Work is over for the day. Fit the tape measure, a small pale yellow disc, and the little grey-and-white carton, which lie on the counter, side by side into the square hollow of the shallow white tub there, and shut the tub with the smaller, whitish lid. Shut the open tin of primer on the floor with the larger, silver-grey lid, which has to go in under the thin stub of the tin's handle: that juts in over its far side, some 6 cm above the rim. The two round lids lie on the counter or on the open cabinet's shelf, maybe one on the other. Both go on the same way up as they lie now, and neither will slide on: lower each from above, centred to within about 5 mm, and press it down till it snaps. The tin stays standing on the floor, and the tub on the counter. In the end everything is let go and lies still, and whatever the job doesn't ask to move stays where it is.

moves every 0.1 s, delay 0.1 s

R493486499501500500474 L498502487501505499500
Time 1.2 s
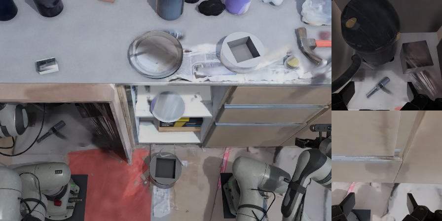C567 R663815356500587549600499503088e595807239 L357813402496587549600503503088e381771251

R487473498503501500474 L497504473501511499500
R488477497502501500476e484492506 L498504476502508498500
R488480497501500501486e480489508 L498504478502508499500
R488477498502500501495 L496506477501510500500
R490477498 L497503479501508498500
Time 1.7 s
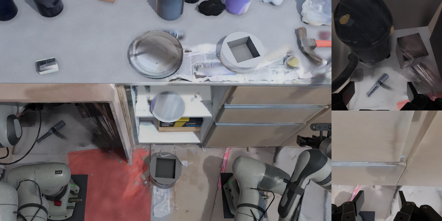C567 R658804355500585553600499502062e591805241 L356815392504586551599502488088e379782243

R488479497501500500500e489494505 L498501476502508499500
R486476499502501501500e486492507 L497503474501510500500
R489478499 L497501480501507499500
R490479496501501500500 L497498477501507499500
R487476499503500500500 L499497475500509500500
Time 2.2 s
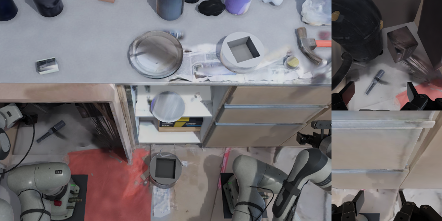C567 R652792354500583556600499501062e586802244 L355815380514584552596500474088e378797236

R489478499e491493505 L498496479501507499500
R488479497501500500500e487491508 L498492478502506499500e511519495
R488476499502501501500 L499491476501508500500e515512498
R489478499 L498491480500505499500
R488478497501500501500 L499482473501506499500
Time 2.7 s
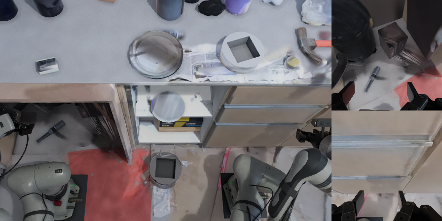C567 R647780354501580560600499500062e582799246 L354812368522583551592500461088e380805233

R488475499502500500500e496491505 L504476468502510499500
R483464499503500500500e494487507 L503463456502511498500e507507499
R483465498502501500500 L502462454502510498500e513499501
R485467499502501501500 L506461462501507500500
R485466499503501501500 L510458466502505500500
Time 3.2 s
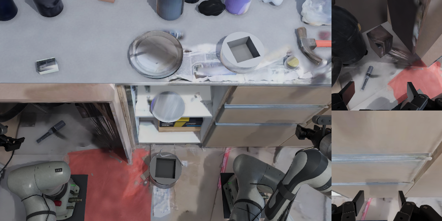C567 R640765353501577564600499499062e581795248 L355796350531581550585500447088e383809233

R484465499503501501500 L516453473503502499500e511488504
R484465500503501500500 L517451478503499498500e516484506
R484465501503501500500 L521451484503495499500
R486466501503501500500 L523451487503494499500
R486466501503500500500 L525451492504492498500
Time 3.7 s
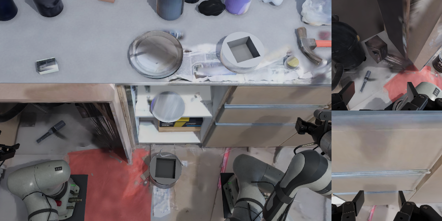C567 R632747353503573569600499497062e581789251 L363772338531577556586502449088e390803235

R485465501503500500500 L525450495504491498500e521482511
R485465501503501501500 L528450500504489499500e527480514
R486465501502501501500 L528451501504488499500
R486465501502501500500 L529452501504488499500
R486465502503501500500 L527452501504488498500
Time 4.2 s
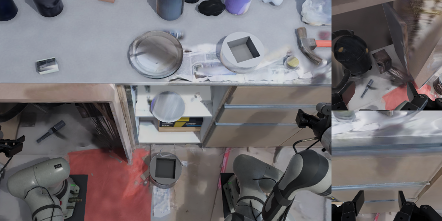C567 R625729353504568573600499495062e583781254 L377746336521571568594504467088e401796241

R485465502503501500500 L527451501504488498500
R485466501503501500500 L528451502504488498500
R486465502503501500500 L528451502505488499500
R486465503503500500500 L528451502504488499500
R484467507503500500500 L528451502504487498500
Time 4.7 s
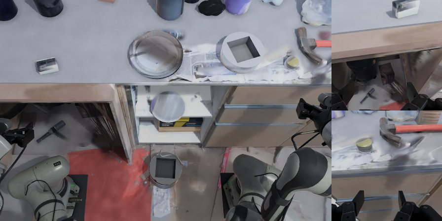C567 R618710354506563577600499493062e584773260 L391721337507563577599503489088e409786249

R483469513502501501500 L528451504504488498500
R486478515502501500500 L524461510504489499500
R490484514 L520471515503490500500
R492489511 L516478517503491500500
R491491515501500501500 L514483522503492500500
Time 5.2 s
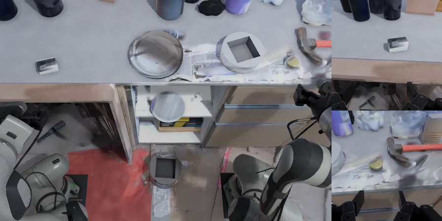C567 R612698360507560580600499492062e586766266 L403701342491557581599501510088e415775261

R492493520 L512488527503492499500e508493514
R493499523 L509496533503493500500
R493502523 L507500534502494501500
R496502513 L503502519501496500500
R496501511 L503501516502497500500
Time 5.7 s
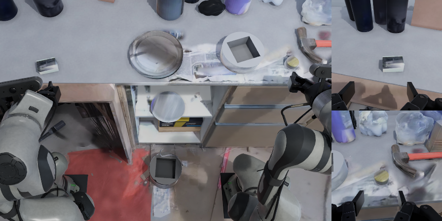C567 R608697370506559580600500492062e585764270 L409697356481554582597500523088e420773268

R496501511 L503501516502497500500
R495502516 L503504521501497500500
R498502511 L502502515
R498501507 L502500509501498500500
R498501505 L502500507
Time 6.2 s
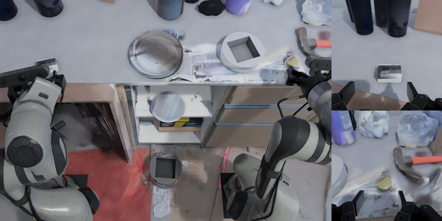C567 R607697375506559580600500492062e585763271 L410698364477552582596500528088e424774272

R497501507 L502502511501498501500
R498501507 L501502510
R498501506 L501501508
R498501506 L501501506501499500500
R498501506 L501501507
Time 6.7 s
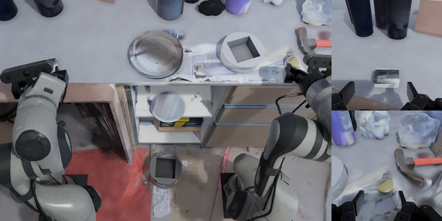C567 R606698377506559580600500492062e584763271 L411699368474551582595500530088e426775273

R498500506 L502501508501498500500
R499500504 L501501504
R499500502
hold
hold
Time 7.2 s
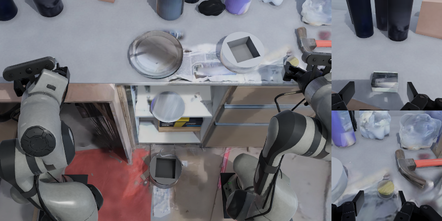C567 R606698379506559580600500492062e584763272 L411699370473551582595500532088e427775274

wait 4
R503506508 L499506508500502500500
R506511516 L498513515500503500500
R506515520 L497516518500503500500
R504512515 L498513514
R501510509 L499509510
R501506504 L499505506
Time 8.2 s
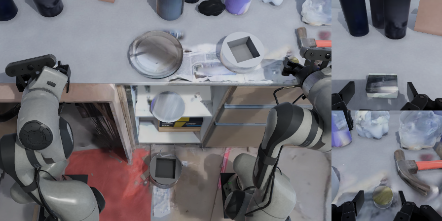C567 R608703386506559580600500492062e583763271 L410705377476551583596500528088e428778272

R501505505 L499504505500501500500
R501505504 L499504504
R501507505 L499506506
R500506505 L499506506
R500506505 L500505505
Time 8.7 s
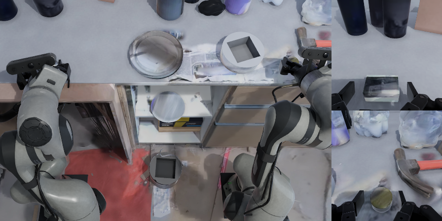C567 R608706388506559580600500492062e582764271 L409707380477551583596500527088e429779272

R500506505 L499505505
R501505504 L500503504
R500502501 L500502503
hold
hold
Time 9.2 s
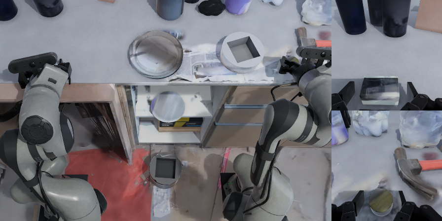C567 R608708390506559580600500492062e581765270 L409709381477551583596500527088e430780271

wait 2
R500500500500500500460 L500499500500500500460
R500499500500500500460 L500499500500500500460
R500499500500500500460 L500499500500500500460
R500499500500500500460 L500499500500500500460
R500500500500500500460 L500499500500500500460
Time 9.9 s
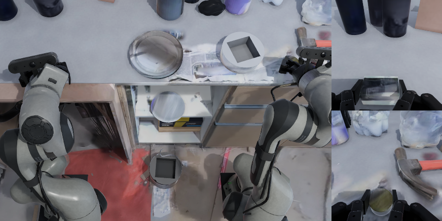C567 R608708390506559580600500492041e582765271 L409709381477551583596500527060e430780271

R500500500500500500460 L500500500500500500460
R498489500499497500460 L500500500500500500460
R497478500498493499490 L500500500500500500460
R495472500497488500490 L508487499500504500460
R494477500496485501490 L516474498499508500490
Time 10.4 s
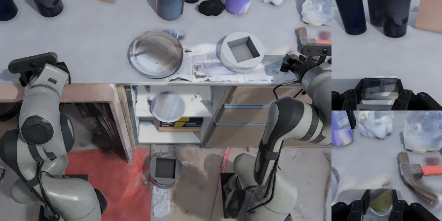C567 R607703390502561579600499499041e585762273 L409708381477550583596500527055e429779272

R494487499498489501490 L513476498499507499490
R494489498499490500490 L516482498498509499490
R491491498499487499490 L525484497499512500490
R493491500498488501490 L525484495499510500490
R495491502498487501490 L522487496499511500490
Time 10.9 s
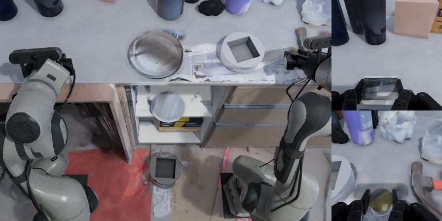C567 R603697390484564575598499522041e596754279 L419698380492552585600500509055e422771273

R490493500498484500490 L526490498499514500490
R488492498498482501490 L534492496499517499490
R491493499499482502490 L532494495499518499490
R490495500499482502490 L532497497500518500490
R489495498499482502490 L531498497501518500490
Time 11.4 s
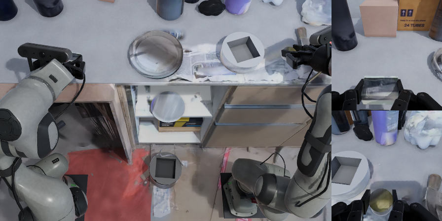C567 R598695390461566565587502550041e607749287 L434693378516553583598500481055e413764273

R489495499499482501490 L532499496500517500490
R490496500499482501490 L531499496500518499490
R490497500499483501490 L531497496500518499490e478490498
R489496499499482502490 L531498496500518499490e479489500
R490496499499483502490 L529499496500516500490
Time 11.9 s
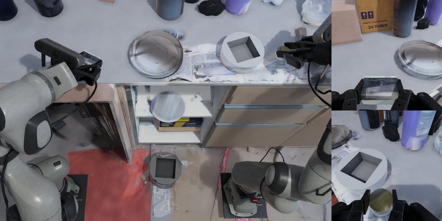C567 R592694389441566547565504575041e615746296 L451693375543553573587500450055e406761271

R492496500499486501490 L524498498500513500490
R494497500499490501490 L520498498500510500490
R496497498499495500490 L512498498500506500490
R498498499500495501490 L509499498500505500490
R496498500500494501490 L510499498500505500490
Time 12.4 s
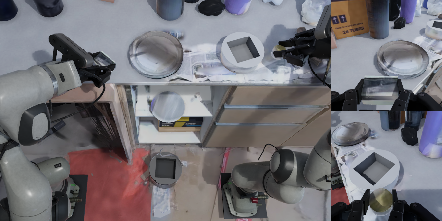C567 R589693389433566534549506587041e620744306 L460692374556553564575500434055e400757273

R496499501499494501490 L511500499500506499490
R497499502499496500490 L509499500500505500490
R497497500500497500490 L509500498500504500490
R497497499500496501490 L509499498500504500490
R497499500500496501490 L508499498500504500490
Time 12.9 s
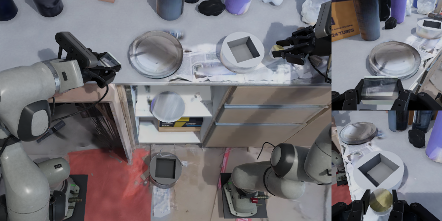C567 R587692388429565527541507591041e621743311 L465692373561553559569500428055e399756274

R498500502499497500490 L507499499500504499490
R499499501 L504499500
R499498500
R499498500
hold
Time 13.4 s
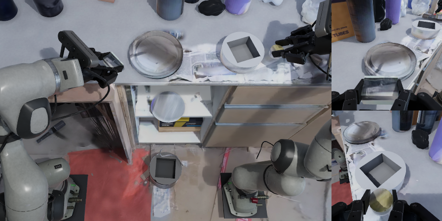C567 R587692389429566524538507592041e621743314 L467692373564553556566499425055e398755275

hold
hold
hold
hold
R490500502500498500490 L515502501
R481500504499495501490 L529504503
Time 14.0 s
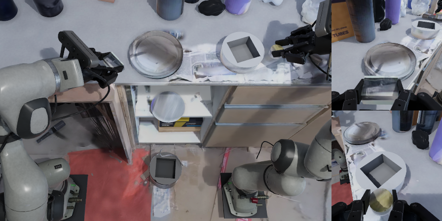C567 R586692388428565524538508592041e621743314 L467692373564553556566499425055e398755275

R475501506498494501490 L538504505501501500490
R478501506498495500490 L534502506
R479500503499496500490 L533501505
R478499502499496500490 L534502504500501500490
R478500504498495500490 L535502505
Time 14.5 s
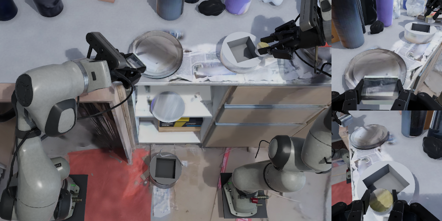C567 R575692390426565515529510595041e619743319 L485694374565552555565500424055e402755279

R477500505498495500490 L534502505500501499490
R478500505498495500490 L534501505
R479500503498496500490 L534502505500502499490
R482502502499496500490 L535502505
R484506502499497500490 L535502505
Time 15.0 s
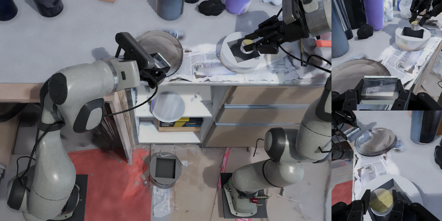C567 R563692393424565506520514597041e617743326 L503696376566552554563500423055e408755285

R489508501499498501490 L535502505501501500490
R492511500 L534502505e509498522
R495511499 L533504506e508498523
R496510499 L533504506500501499490
R498509499 L529509506
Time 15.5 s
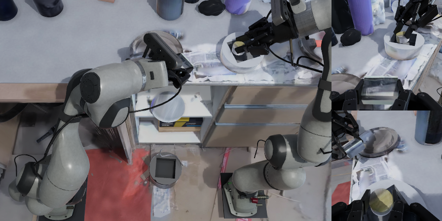C567 R558696393424565503517515597041e617743321 L521698378568551553562500421055e413755294

R499508500 L525512505
R500507500 L517511503
R500505500 L512509503
R500506500 L508509504
R500505500 L508509504
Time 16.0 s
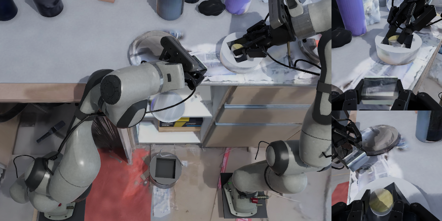C567 R558699393424564503517515597041e617743317 L531703379568551553561500421055e417757297

R500505500 L507508503
R500504500 L505507502
R500504500 L504505503
R500505500 L502506502
R501506500 L501507501
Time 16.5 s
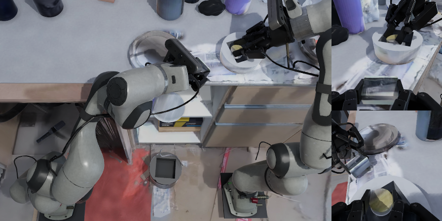C567 R558701393424564503517515597041e618743315 L533707380568551553562500421055e419758296

R501508500 L500508501
R500505500 L499504501
R500503499 L499501502
hold
hold
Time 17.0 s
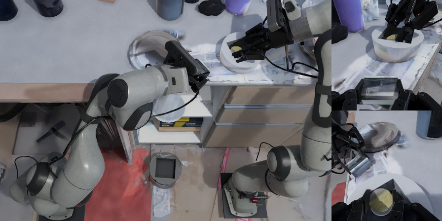C567 R558702393424564503517515597041e618743313 L533709380568550553562500421055e418758294

hold
hold
hold
hold
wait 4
R500499500500499500514 L500500500500500500516
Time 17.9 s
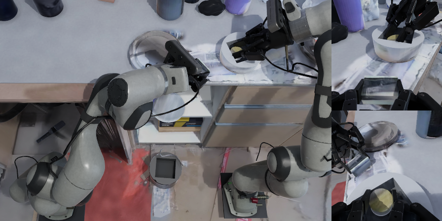C567 R558703393424565504517515597041e618743312 L533709381568550553562500421055e419758294

R500499500500499500506 L500499500500500500516
R500499500500500500506 L500499500500500500516
L500500500500501500510
R505488500 L492484494
R509476500 L483467489500500501500
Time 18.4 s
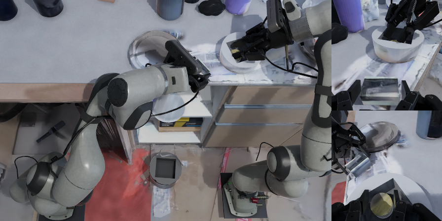C567 R558702393424564504517515597046e618743313 L533708380568550553561500421071e418758294

R499474493501504499500 L472467492505501505500
R486481488502510499500 L468481501510503508500
R475488481503515499500 L472495506513504508500
R475495479504517499500 L471495505513503508500
R476502484504517499500 L469494506513502509500
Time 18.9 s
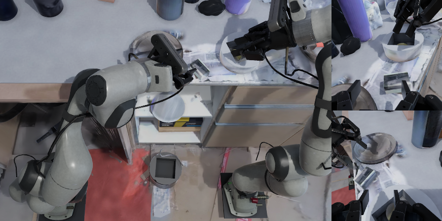C567 R554691387426565518533512594046e616743311 L519697379566549557557518420072e413755295

R478504486504518499500 L469495509512502510500
R483504485503518498500 L470497511511502511500
R483504484504518498500 L470497511511501512500
R483503485504518498500 L470498512511500513500
R483504485504518498500 L471499513510499513500
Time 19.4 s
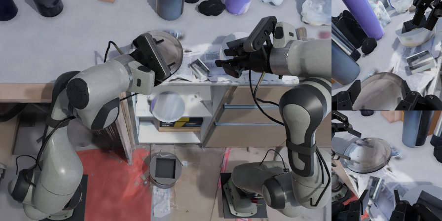C567 R543692378438565544561505579046e611748290 L504694385558548566547546425072e410755289

R483503484504518498500 L472501515509498513500
R483503485504518499500 L472501516509498514500
R490502492502511499500 L483501509505499509500
R498501499 L487501508504499507500
R504499505 L485500510506498509500
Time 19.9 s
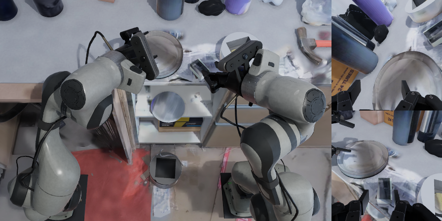C567 R536694371454563563580499560046e603753279 L492694391547549574537565434072e409755287

L482500511506497509500
R498500497 L491501505503499505500
R499501498 L492501505502499504500
L491500506503499504500
L491500506503499504500
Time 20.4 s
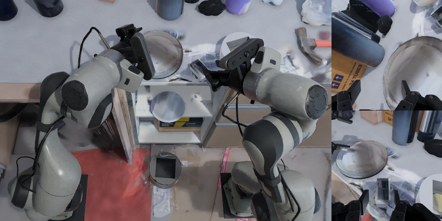C567 R536694372453563562580499561046e603752280 L486694395539548579531574440072e410756286

L493501505503500504500
L493501504502499504500
L492500504502499503500
L493500504502499504500
L494501504502500503500
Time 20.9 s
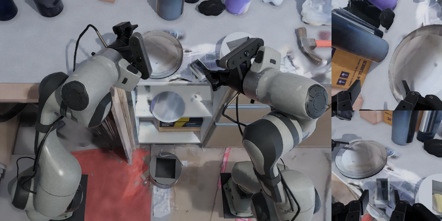C567 R536694372454563562580499561046e603752280 L482694397535547581526578443072e410756285

L498500502
hold
hold
hold
hold
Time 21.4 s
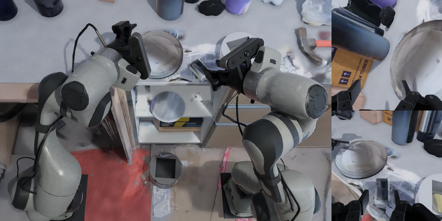C567 R536694372454563562580499561046e603752280 L481694398534547582525579444072e410756286

R495507505500499500511 L500506511501502508460
R490515511500499500511 L501510522501504515460
R487520514500499501509 L503510528501505516460
R489517510 L502505523501505513460
R493512506 L502505514501504511460
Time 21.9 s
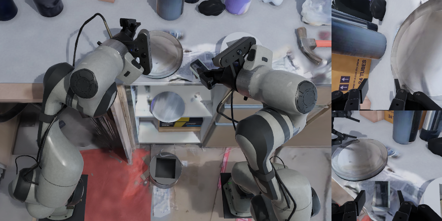C567 R533699376453563561579499562058e603753278 L481698406530551581506583445042e411754291

R496506503 L502503506500502506462
R496506504 L501502507500501505473
R497506504 L500502508500502506483
R496508504 L502503509500502505493
R496506503 L502501508500501504500
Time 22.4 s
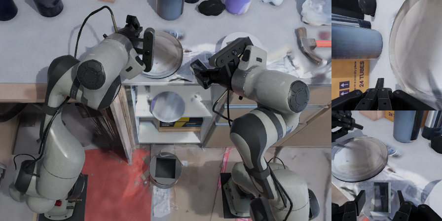C567 R531703379452563561579500562058e603755276 L482700411526554580493584446000e411753297

R496505503 L501501506501501505500
R497506504 L501501507501501505500
R497506504 L500502507500502504500
R498504502 L500501505
R498501500
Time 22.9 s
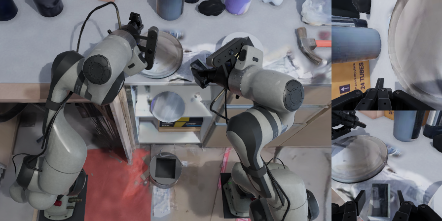C567 R530705380452563561579500562058e602755275 L482701414524555580485583447000e412753300

hold
hold
hold
hold
hold
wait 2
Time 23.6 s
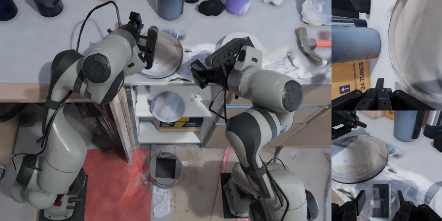C567 R529705380452563561579500562058e602755275 L482701414524556580485583447000e412753300

hold
R500500500500500500460 L502506506
R500500500500500500460 L504512512
R500500500500500500460 L505516517
R500500500500500500460 L505515517
R500500500500500500464 L504511511
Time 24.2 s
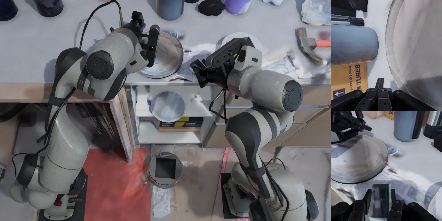C567 R529705380452563561579500562034e602755275 L484706419524556579485583446000e412753300

R500500500500500500467 L503508507
R500500500500500500467 L505509498
R500500500500500500467 L508509490
R507486501501501498490 L510509485
R513473503502503497490 L510510483
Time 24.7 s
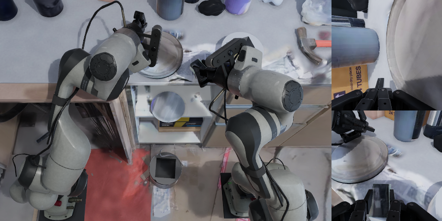C567 R530705380453563562579499562032e602755276 L486706419524554581485584448000e413754299

R515469503501504496490 L507510488
R519476504501505495490 L507510489
R525478505503506494490 L508510487
R524480504503506494490 L508510486
R527487504503506494490 L509510485
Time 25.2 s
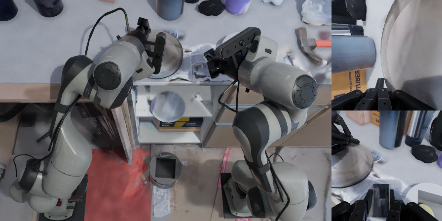C567 R540692382463563568583490554032e600751284 L488706413524554581485584448000e414754297

R500500500500500500490 L500500500500500500500
R500500500500500500490 L500500500
L498504504
R508496503 L501503500
L498501502
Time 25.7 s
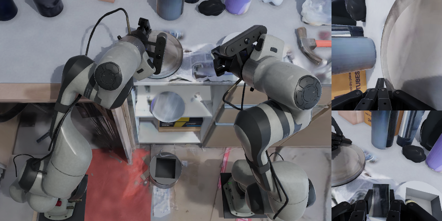C567 R544691383468563570585486552032e599750286 L489706414524554581485584448000e413754297

L499501502
hold
hold
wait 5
R514498503502503497490 L492500503495504502500
R528496505503506494490 L484500505490508503500
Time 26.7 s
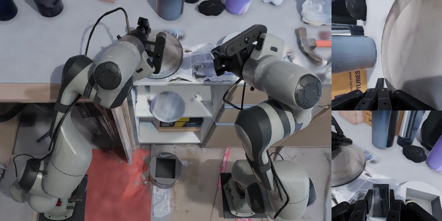C567 R544690383468563570585486551032e599750286 L488706414525554580484584448000e413754298

R535496506504507493490 L477498507487510504500
R533498505504506493490 L478496506489510504500
R533500507504506494490 L491500501495505502500
R533501507503506494490 L499506499
R533501507503506494490 L503507498
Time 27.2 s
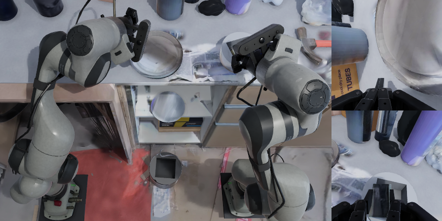C567 R561689386484562577588473540032e598751284 L480707417531568566472573438000e405749310

R533501507504506494490 L501503499
R519501504503503496490 L503498495
R505501501 L507498490
R498500500 L511498486
L510498486
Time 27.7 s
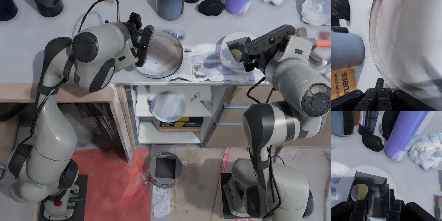C567 R571689388493560580588466533032e598752281 L482709414531568567472574438000e406749306

L509498487
L509498488
L509498487
L509498487
L509497487
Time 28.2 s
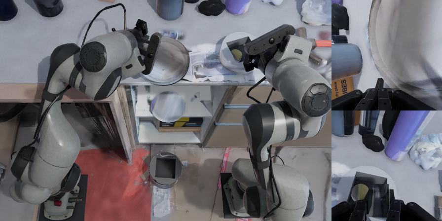C567 R571689388493560580588466534032e598752281 L487709408531567567472574438000e408750304

L510498488
L505496493
L501495498
L499485491502498499500
L501476481504498498500
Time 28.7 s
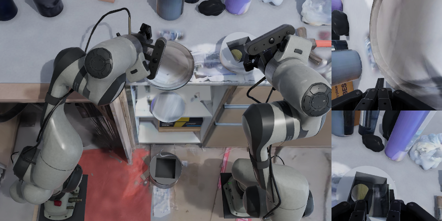C567 R571689388493560580588466534032e597752281 L490708405531567567473574439000e409751304

L505477471506497498500
L508485472507496498500
L510489472508496497500
L510488472509496497500
L508487473508496497500
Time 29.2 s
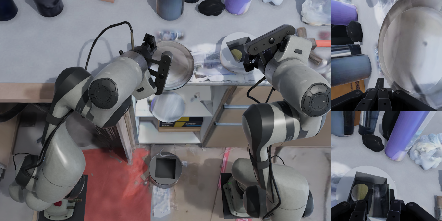C567 R571689388493560580588466534032e597753281 L494699391530557576479582447000e412753297

L509488473508496497500
L508488475507497497500
L506490478506498497500
L504492484505498498500
L502495493503498499500
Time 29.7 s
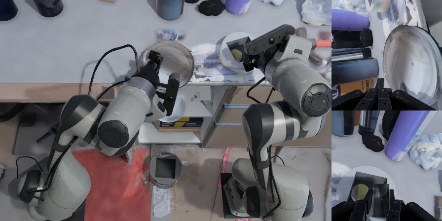C567 R571689388493560580588466534033e597753281 L499694378528546584486589456000e414757288

L502496493502498499500
L502494492502499499500
L503494490503499499500
L502495491503499499500
L502496493
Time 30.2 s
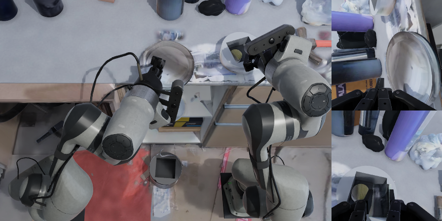C567 R571689388493560580588466534033e597753281 L501692374527542587488591460000e415759286

L501496493502499499500
L501495493
L501496493502499499500
L500497496
L499498499
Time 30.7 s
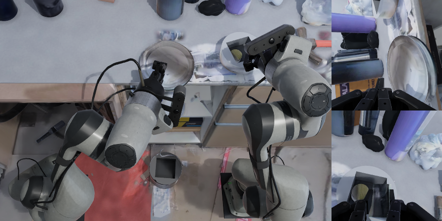C567 R571689388493560580588466534033e597753281 L502691371527540588489592462000e416759285

hold
L500498499
L500498499
L500498499
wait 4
R495501508 L497505489501496499540
R491502516 L495511478502493499540
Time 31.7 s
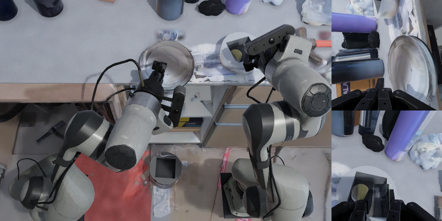C567 R571689389493560580588466534033e597752282 L501691370526539588490592463001e416761283

R489505521 L495516470504492500540
R491507519 L495517472505493499540
R494509510 L494519482509494498540
R495511506 L495522486512495498540
R498512502 L497527491515497498540
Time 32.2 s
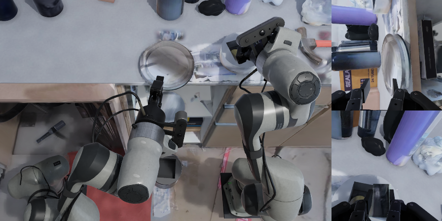C567 R567693396493560580588465534033e596752283 L499698358516529595496596472046e417771268

R500512501 L497525496516499497536
R502510500 L497522506516501497527
R502508500 L499519509513501498517
R501505501 L500514508510500498508
R500504500 L501506509505500499500
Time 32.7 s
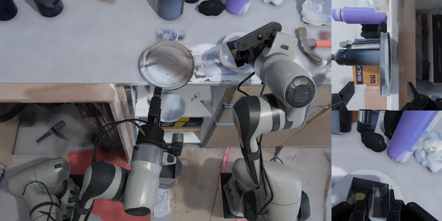C567 R568698397493560580588466533033e595755278 L499709357515503599500600497088e417793250

R500504500 L501501510
R500504499 L501499511
R500503500 L502499509
R500502500 L503500507
R500502500 L502500507
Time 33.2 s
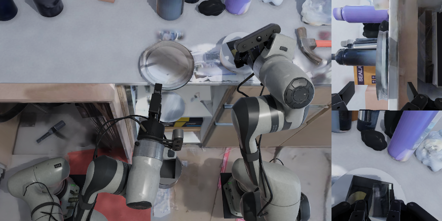C567 R568699397493560580588466533033e595756277 L499710362515500599501600500088e418795250

R500503500 L502500508
R499502499 L502500506
L501500503
hold
hold
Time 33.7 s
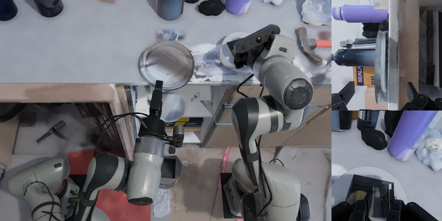C567 R568700397493560580588465533033e595756276 L499710364515500599501600500088e419794251

hold
R500500500500500500514 L500500501500500500460
R500499500500500500507 L500500502500500500460
R500499500500500500507 L500500502500500500460
L501500501500500500460
R501489496 L501500500500500500460
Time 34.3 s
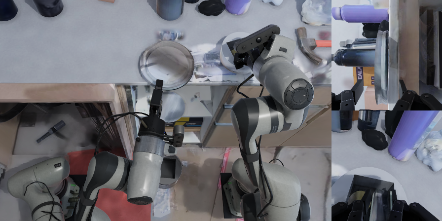C567 R568700397493559580588465534039e596756276 L499710365515500599501600500058e419794251

R501478492 L501500500500500500460
R501476481501498497500 L500500500500500500460
R501483475504497494500 L500500500500500500467
R499493469507495492500 L500500500500500500477
R498499467508494491500 L500500500500500500478
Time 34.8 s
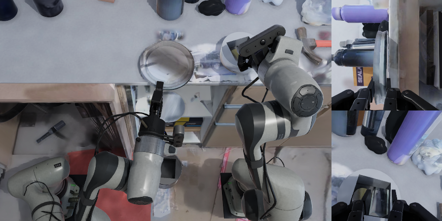C567 R568691389493556582584459535039e597755277 L500710364515500599501600500022e419794251

R499501470508493491500 L499493493500501500478
R500500471508493490500 L499485486500503500478
R500500471508493490500 L498486474500506500490
R499500469508494490500 L498494469499508500490
R499500469508494490500 L498500467500509500490
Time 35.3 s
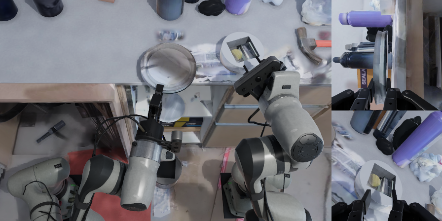C567 R567690372491545589570440538039e600764264 L500706357521500598501600500022e416792250

R499500470507493490500 L497498468501509500490
R499500470507493491500 L497497470501509500490
R499499470508493491500 L498497469500509500490
R499500483505497494500 L497498468500509500490
R500502496 L497498468500508500490
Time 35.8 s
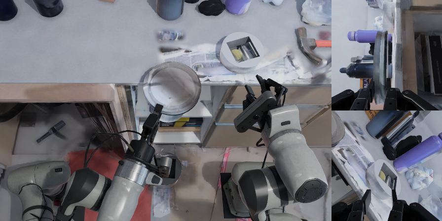C567 R566689356487535593554424536039e605773254 L499705340537500593501600500022e403793243

R500501506 L497500482501505500490
R499499503 L498501485501504500490
R499500498 L499502486501504500490
R500501499 L499502479500505500490
L496502487e486500496
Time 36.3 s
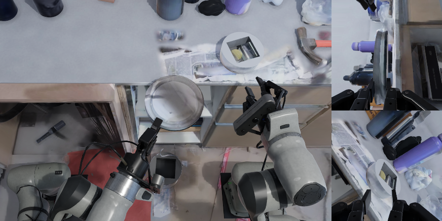C567 R566689356488535593554423536039e605774254 L499705330547500588501600500022e396793240

L496502493500501500490e489500497
L499502494501501500490
L500503490501503500490
L498503491
L497502493500501500490
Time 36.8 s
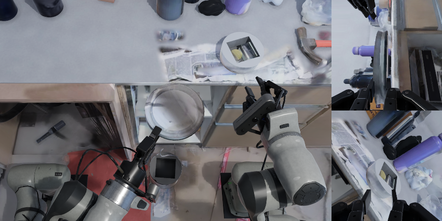C567 R566689357488535593554424536039e605774254 L499706324550500586501600500022e390794238

L498501493500501500490
L498501493
L498502493500501499490
L498501496
L498500499
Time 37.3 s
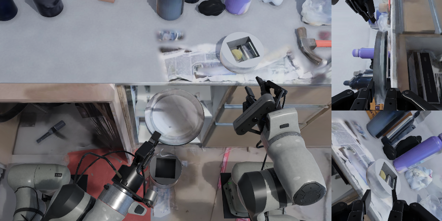C567 R566689357488535593554424536039e605774254 L498707321552500585501600499022e388795238

hold
hold
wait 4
R496511499501499499536 L499515498500499500490
R493523498503498497536 L499529497500498500490
R491532496504499496534 L499540494500497500490
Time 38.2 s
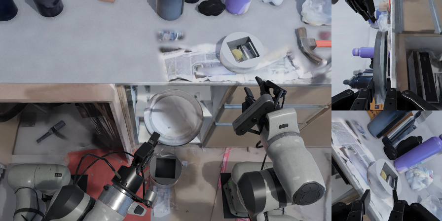C567 R565691357487534593552423536046e605776252 L498710321551500586501600500022e388797237

R492532496504499497525 L499537494501497500490
R493529498503499497516 L499534495500497500490e485515494
R493529499503498496507 L499535496499497500490e482511495
R492530497503498496500 L498535494500497500490
R492530496504498496500 L497535495
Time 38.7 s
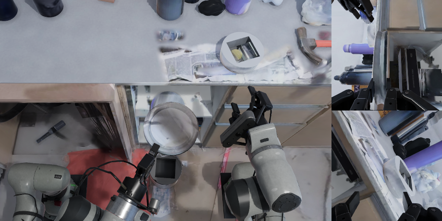C567 R561707355487530595546417532076e607789244 L498729318546500589501600500022e383808233

R493530498504499496500 L499535496501496500490e486515496
R493530499504499497500 L501536495500497500490e482507498
R492529498503498497500e519522493 L499534493499497500490
R492529497503498496500e524520494 L497535494499497500490
R493529497503498496500 L498535496500496500490e485509499
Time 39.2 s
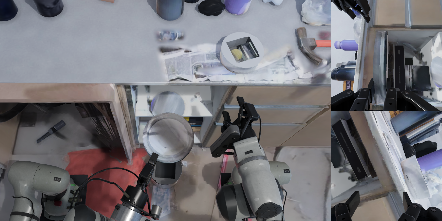C567 R557721354487525596539412528076e611803239 L497747316541500591501600500022e376816231

R493530497504499497500 L500536496501497500490e482503500
R493530498504500497500 L498535494500498500490
R492529498504499496500e524518499 L497534493499498500490
R492529497503498496500e534513502 L499535495500497500490e486502501
R493530496503497497500 L501535495501497500490e485497501
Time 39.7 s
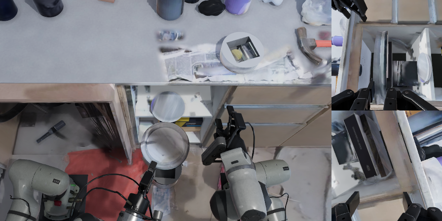C567 R553736353487520597532408523076e619813237 L496765314536500593501600500022e369821231

R494530496504498497500 L499535494
R494528498505500497500e524516504 L497535494499499500490
R492529500504500496500e528508507 L499535495e487498502
R492529497503498496500 L501535495500498500490e488492502
R494529496503497497500 L500535494
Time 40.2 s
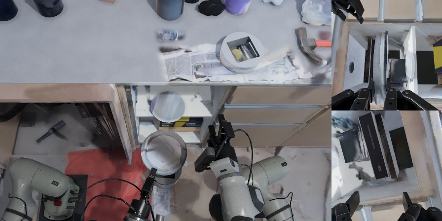C567 R548750352485516598524405519076e633820239 L497783312533499594502600500022e363823231

R494528498504500497500e526509509 L498534494
R492528500504500497500e526503510 L499535495e489494502
R491528498503498497500 L500536495501499500490e490488502
R491528498503498497500 L499535494
R491528501504500497500e520499510 L499533494
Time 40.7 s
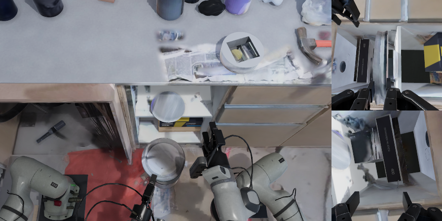C567 R544765350483512598517403515076e646822243 L496802310532500595501600500022e358820232

R489526503505500497500e519491510 L500534495e495493502
R487527502503498497500 L499536495e496487502
R488528502502498497500 L499535494
R488525504504500497500e509489506 L499533494
R485525506504500498500e506481505 L500534494
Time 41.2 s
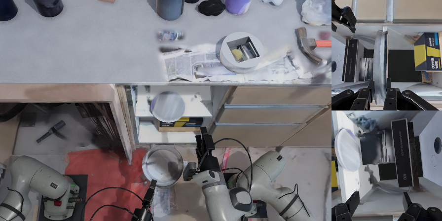C567 R539779352482508598511401510076e653820247 L496820308532500595501600499022e357817233

R485525505502498498500 L500535494e502494500
R486525504502498498500 L500534494e504489500
R486523506503500498500e495484500 L501535494
R482524509503500498500e488476497 L501534495
R481522509502499498500 L500536495
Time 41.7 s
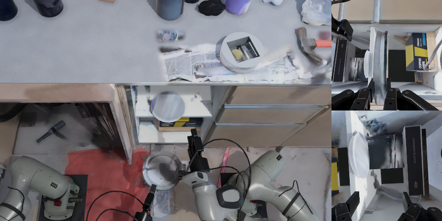C567 R531792355481504598506400506076e652813247 L496838306532500595501600499022e358817233

R482520508502499498500 L500535494e507500499
R483520509503500498500 L500533494e509496499
R482522510502500499500e475485492 L501534496
R482522510502500499500e474484493 L501534497
R482520510502500498500 L500536497
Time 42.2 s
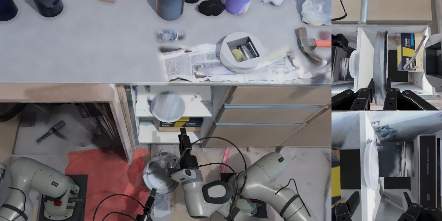C567 R522803360481502598503400503076e641805244 L497856305531500595501600500022e362819232

R483518512502500498500 L500535496e511504499
R489509509 L500519497e509494499
R492507510 L501516497
R494506510501499500500 L500517496
R493508513 L499524496
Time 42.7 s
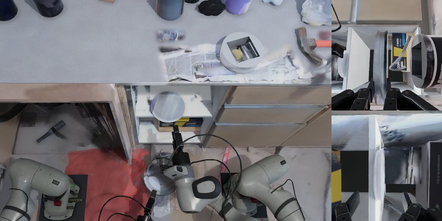C567 R516809365481501598500400501076e629803241 L497869305531500595501600499022e367821231

R495505510e485496498 L499514497e506498500
R496500507e490494500 L500508497e508493500
R498500505 L500508497
R500500508 L500510497
R498500508 L500509497
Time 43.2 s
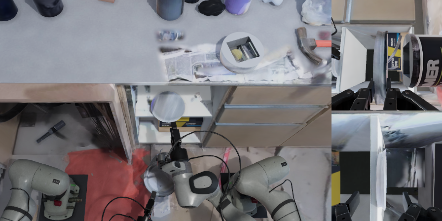C567 R514811370481501598500400501076e623801240 L497877305531500595501600499022e370821231

R498500507 L500507496
R498499505 L500507496e507493500
R499499505 L500507497e508492500
R499499505 L500508497
R499499503 L500503497
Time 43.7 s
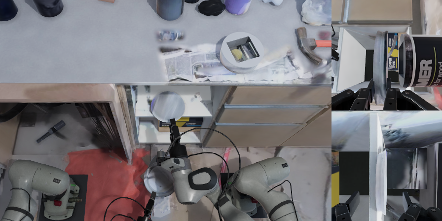C567 R513811373481501598500400501076e618801239 L497881305531500595501600500022e372822231

L499501496
L499499496
L500499496
L500499497
L500499497
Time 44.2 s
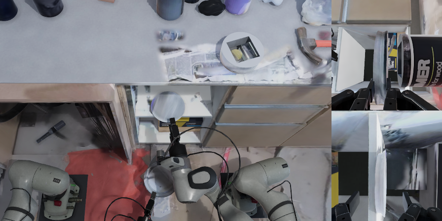C567 R513811374481501598500400501076e617802239 L497882305531500595501600500022e373822231

L500499498
hold
hold
hold
R499501498501500500460 L503508509
R497502496501500500460 L505516519
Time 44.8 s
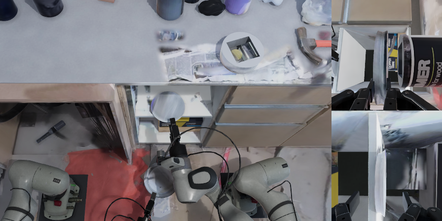C567 R513811374480500598500400500075e618802239 L497882304532500595501600500022e373822231

R498502496500500500460 L509515529
R499500499499500500460 L511508531
R500500500499500499460 L510501529e518497501
R500501500499500499460 L510499528e519494501
R500501500499500500464 L506503518495501502490
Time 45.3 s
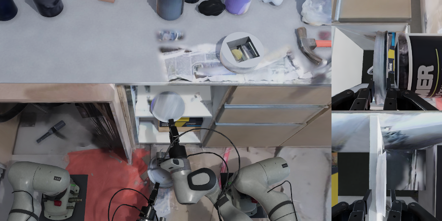C567 R512811373480500598500400500031e618802239 L501886319532499595501600501022e380825231

R500501500499500500474 L503505507490501503490
R500500500500500500483 L498501498493500502490
R500500500500500500484 L497498499
R502489493500500500484e512490504
R504477486500500500484e523487507 L500502500
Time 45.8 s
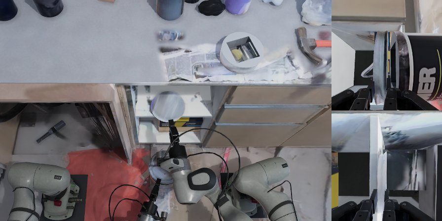C567 R512811373480500598500400500016e619802240 L502887322532507595498600493022e384819231

R506470477
R508472475 Le503493501
R508474476 Le503493501
R507473477
R507472477
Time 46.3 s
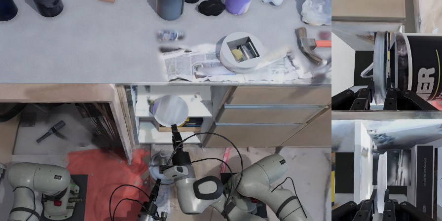C567 R515797361480500598500400500016e633797244 L502887322532508595499600492022e384819231

R507473477
R508473477
R508473476
R508472476
R508472477
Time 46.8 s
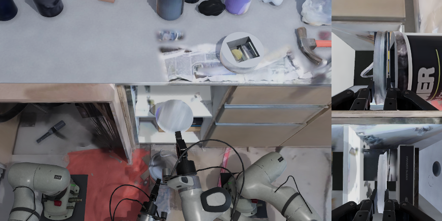C567 R518784349480500598500400500016e644797248 L502887322532508595498600492022e385818232

R509472478
R509472479
R511471480
R513470482500499500490
R514470483e517498511
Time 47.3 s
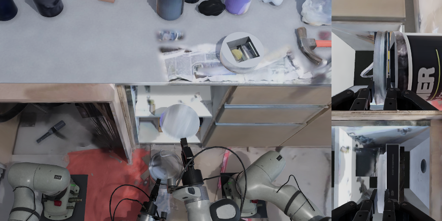C567 R523770338480500598500400500016e651798251 L502887322532508595499600493022e385818232

R517471486500497500490e519498513
R518470488501497500490
R518469490501497500490
R520469492501498500490
R521469495500497500490
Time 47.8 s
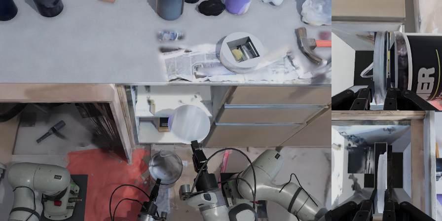C567 R531755331475500597500400500016e659798257 L502887322532508595499600493022e385818232

R522470497500496500490e520498518
R523471497501495500490e522497522
R523471498501496500490
R523471501500496501490
R524470501501496501490
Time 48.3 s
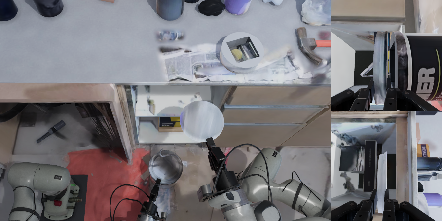C567 R542740330467501594500400501016e669797265 L502887322532508595499600493022e385818232

R524471500501496500490e516500519
R523472499501495500490e517497523
R523471500500495500490 Le502495501
R523470500500496500490 Le502495501
R524471500501497500490
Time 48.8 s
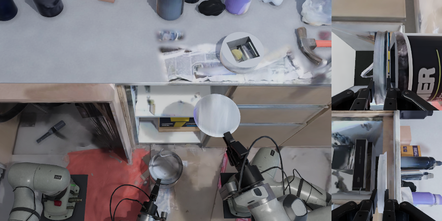C567 R553725330459501591500400501016e676797275 L502887322532507595499600493022e385818232

R524471499501497501490
R524472500501496501490e510497520
R524471500500495500490e510494523
R523471500500495500490
R524470500500496500490
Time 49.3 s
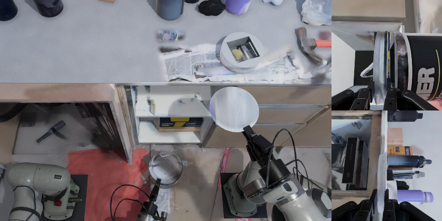C567 R565711330452500588500400500016e680796282 L502887322532508595499600493022e385817232

R523471499501497500490
R522472499500496500490
R523472501500495500490
R523471502500495500490
R522474509500496500490
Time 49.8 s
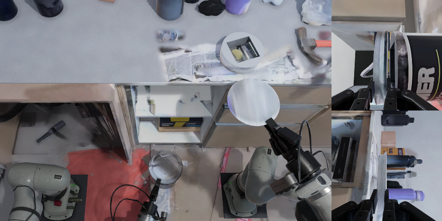C567 R577697331445500584500400500016e682794288 L502887322532508595498600493022e385817232

R521477517500497500490
R516483516
R511488520501498501490
R507493527e504499516
R505497536
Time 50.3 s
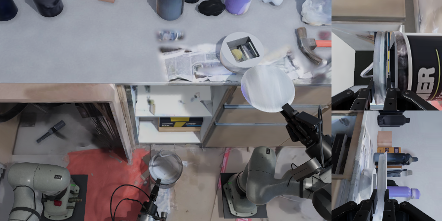C567 R585688339442500581500400500016e683792295 L502887322532508595499600493022e385817232

R503500535
R503502531
R505501525
R504501519
R503499510
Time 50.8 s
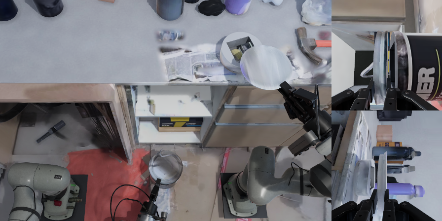C567 R586689356441500581500400500016e685792301 L502887322532508595499600493022e385817232

R502499509
R503499509
R503500511
R502499508
R503499506
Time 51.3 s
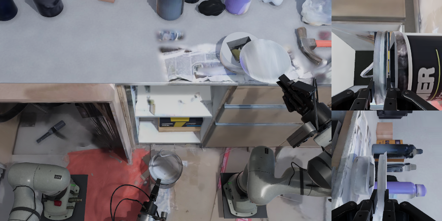C567 R586690362441500581500400500016e686792303 L502887322532508595499600493022e385817232

R503499507
R503499507
R502499507
R502499503
R502499501
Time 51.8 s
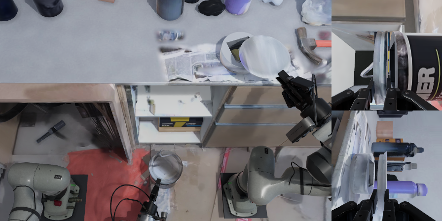C567 R586690365441500581500400500016e686793304 L502887322532508595499600493022e385817232

R503498499
R503498499
R503498499
R503498499
R502499499
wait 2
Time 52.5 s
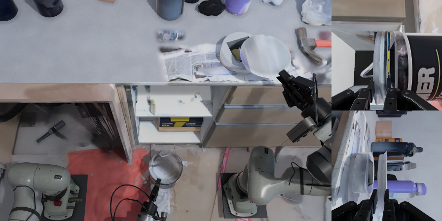C567 R587690365441500581500400500016e686793304 L502887322532508595499600493022e385817232

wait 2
R492506508 L500500500500500500514
R483512516 L500500500500500500506
R478510523 L499500494500500500506
R480504524 L497500488
R482498525 L495500484
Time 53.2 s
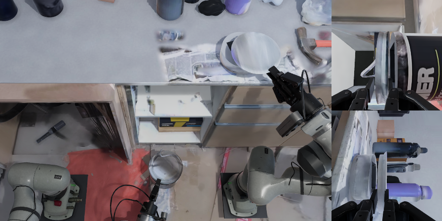C567 R581694372441500581500400500016e686792305 L502887321532508594499600492027e385817232

R482499523 L494501486
R488498515 L496501492
R496500505498499499490 L498494496495500502500
R501502501497499498490 L499488497491500503500
R500504500496499497490 L498485498490499504500
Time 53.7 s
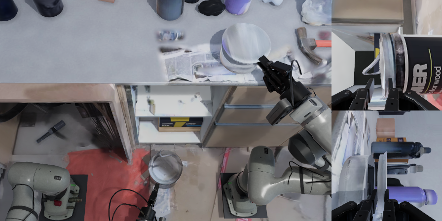C567 R575694379441501581500400501016e684787307 L500886315532511594497599489027e382813232

R498502500497500498490e497495497 L498489499493500503500
R498501500498500498490e497495496 L501494499496501502500
R500501500 L500494501496500501500
R500502500498500498490 L500493500495500501500
R500502500 L500493500495500502500
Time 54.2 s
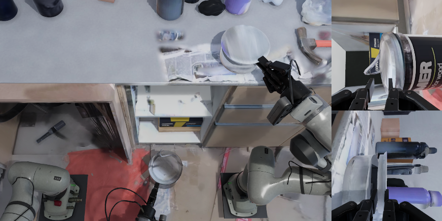C567 R575695380441506581497400505016e683786307 L500880315531523592494597478027e381801234

R499501499498500498490 L500493501496500502500
R499501499 L500495500
L501498499
hold
hold
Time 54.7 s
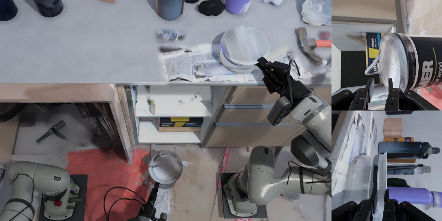C567 R575696379441508581495400506016e683786307 L500878315531528591492596473027e382796236

hold
hold
hold
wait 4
R500499501500500500514 L505502511495500502472
R500499500500500500507 L510503523491500503472
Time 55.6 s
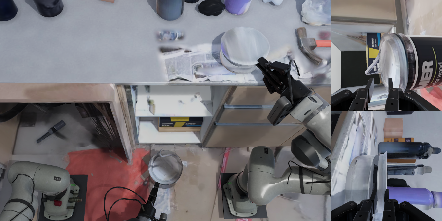C567 R575696379441508580495400507016e683786307 L500878315531529591492596473026e383795237

R503500495500500500507 L514504532488500504476
R507501490 L514504530489500504486
R511501487 L513505524491501503500
R512501487 L511505524491501503500
R507493492495500497500 L511506527490500503500
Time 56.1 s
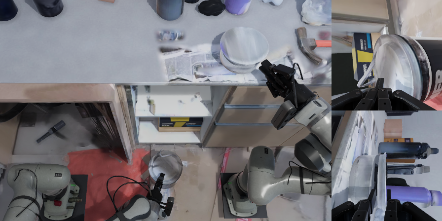C567 R578695376441508580495400507023e683786306 L507880329528545584486589457000e395787243

R504486495491500494500 L511505525491500503500
R501484498493500494500 L509504515494501502500
R499485499494500495500 L504507506
R501490500493500495500 L500510501
R502486500493500495500 L501510504
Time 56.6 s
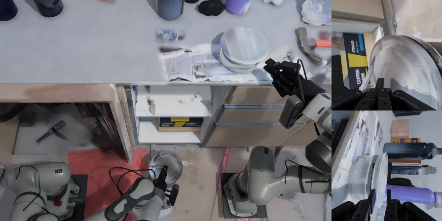C567 R579690374442522578487403518023e678778307 L511883338527555579483584448000e405782249

R499488499495500496500 L503507505
R500496500 L502506502
R503500500 L501507499
R502501500 L500506499
L501505500
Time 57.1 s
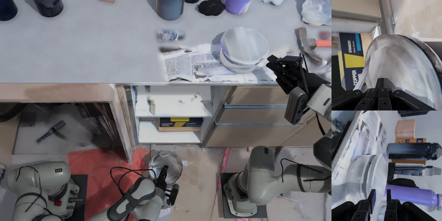C567 R579686374443530576482405524023e673771307 L511886339527555579483584448000e407785249

L500506500
L500508500
L500509500
L500510499
L499512499
L499512499
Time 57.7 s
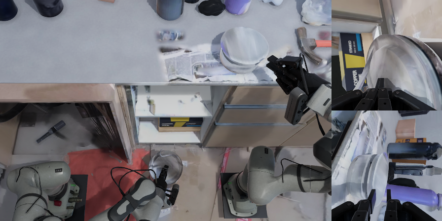C567 R579687374443530577482405524023e673771307 L511886339527554580483584449000e407786248

L499511499
L500500500500500500500
hold
hold
hold
R493502509497500497477 L497487493501500500540
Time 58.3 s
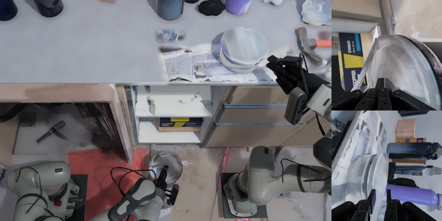C567 R579687374443530577482405524023e672770307 L511887339527554580483584449000e406786248

R485504518493500495477 L494474486502500499540
R483502520493500495479 L493472484502500499540
R482499520493500494489 L490481483503500500540
R484503521491500493500 L492487483504500499540
R479504527489499492500 L492485477505500498540
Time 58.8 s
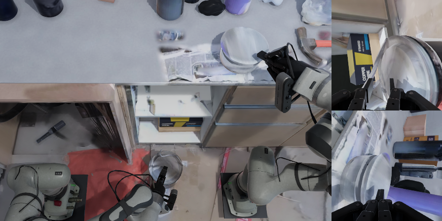C567 R572689383447542574475409534000e665763310 L509877332528550582484586452037e397782246

R476502528490499492500 L491482475506500498538
R484508519493499495500 L491484478506499498528
R491511511496499498500 L493486481505499498519
R497510503 L496491488503500499509
R499507501 L496493490502500499500
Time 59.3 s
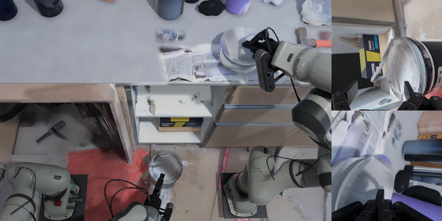C567 R564693393451556567467417545000e654754315 L505870320529541586487591461080e386784242

R499504499 L496493493502500499500
R499504499e502501495 L496492490503500499500
R499503500e501501495 L496493490
R499504499 L497496494
R499507499 L499498499
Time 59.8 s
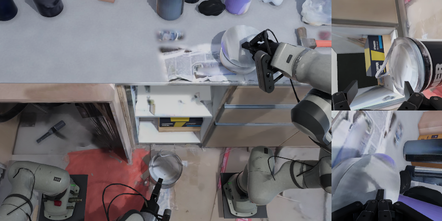C567 R564695393451555567467417545000e656755314 L503866316530537588488593465080e381785241

R499509499 Le500503498
R499510499 Le500503498
R500511500
R500512499
R500513499
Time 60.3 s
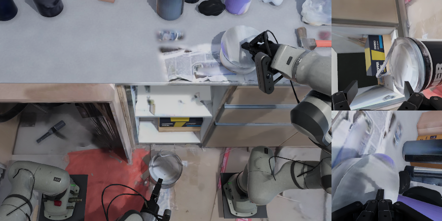C567 R564695393450554568468416544000e657756314 L503866315530537588488593465080e380785241

R499512499
R499511500
R499511500
R499511500498501498500
R499511500498501498500
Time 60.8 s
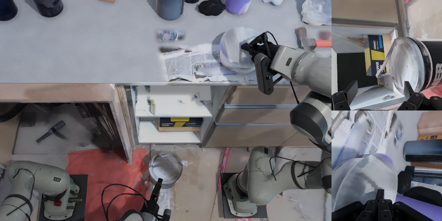C567 R564696393450554568468416543000e658757313 L503866316530538588488593464080e380785241

R500511499498500497500
R500511499498500497500
R500511499497500498500
R500511499497500498500
R500511499497500498500
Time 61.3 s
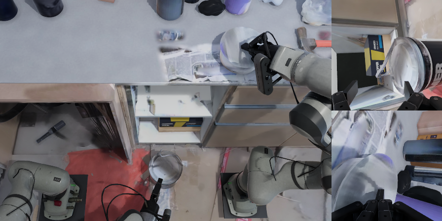C567 R564696393450553568469415543000e657757313 L503866316530538588488593464080e380785241

R503491495498500498540
R506472490498500498540
R512465482501500501540
R514473477504499503540
R518486477506499503540
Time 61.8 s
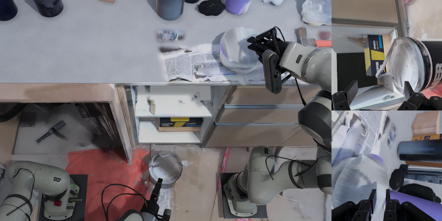C567 R567686388450553569469415543024e652753313 L503866316530538588488593464080e380785241

R517486479506500504540
R514485481505501503540
R513485480505500503533
R515484479505500504524
R516484479505500504516
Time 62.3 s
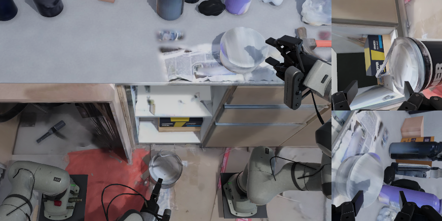C567 R576678377446542573475409533068e657757309 L503866316530538588488593464080e380785241

R508492489503500502507
R501499497e500501494
R498501503e498499496
hold
hold
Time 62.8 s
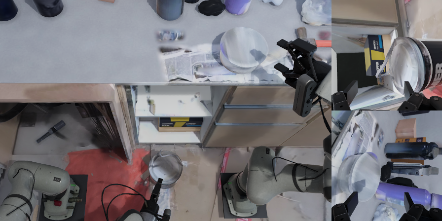C567 R579675373445537575478407530080e659759306 L503866316530538588488593464080e380785241

hold
hold
hold
hold
hold
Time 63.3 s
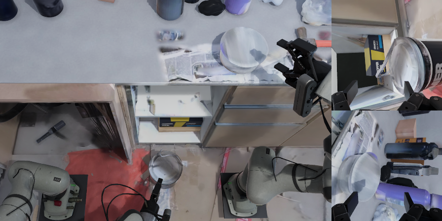C567 R579675373445537575478407530080e659759306 L503866316530538588488593464080e380785241

hold
hold
hold
hold
hold
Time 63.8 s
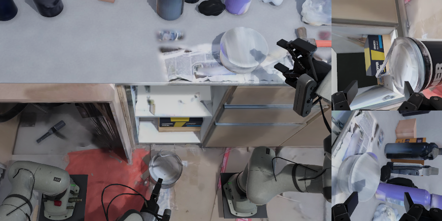C567 R579675373445538575478407530080e659759306 L503866316530538588488593464080e380785241

hold
hold
hold
hold
hold
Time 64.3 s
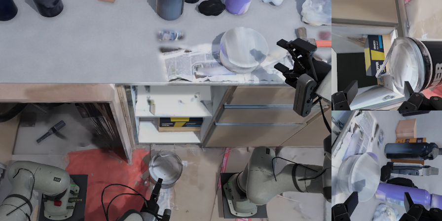C567 R579675373445538575478407530080e659759306 L503866316530538588488593464080e380785241

done
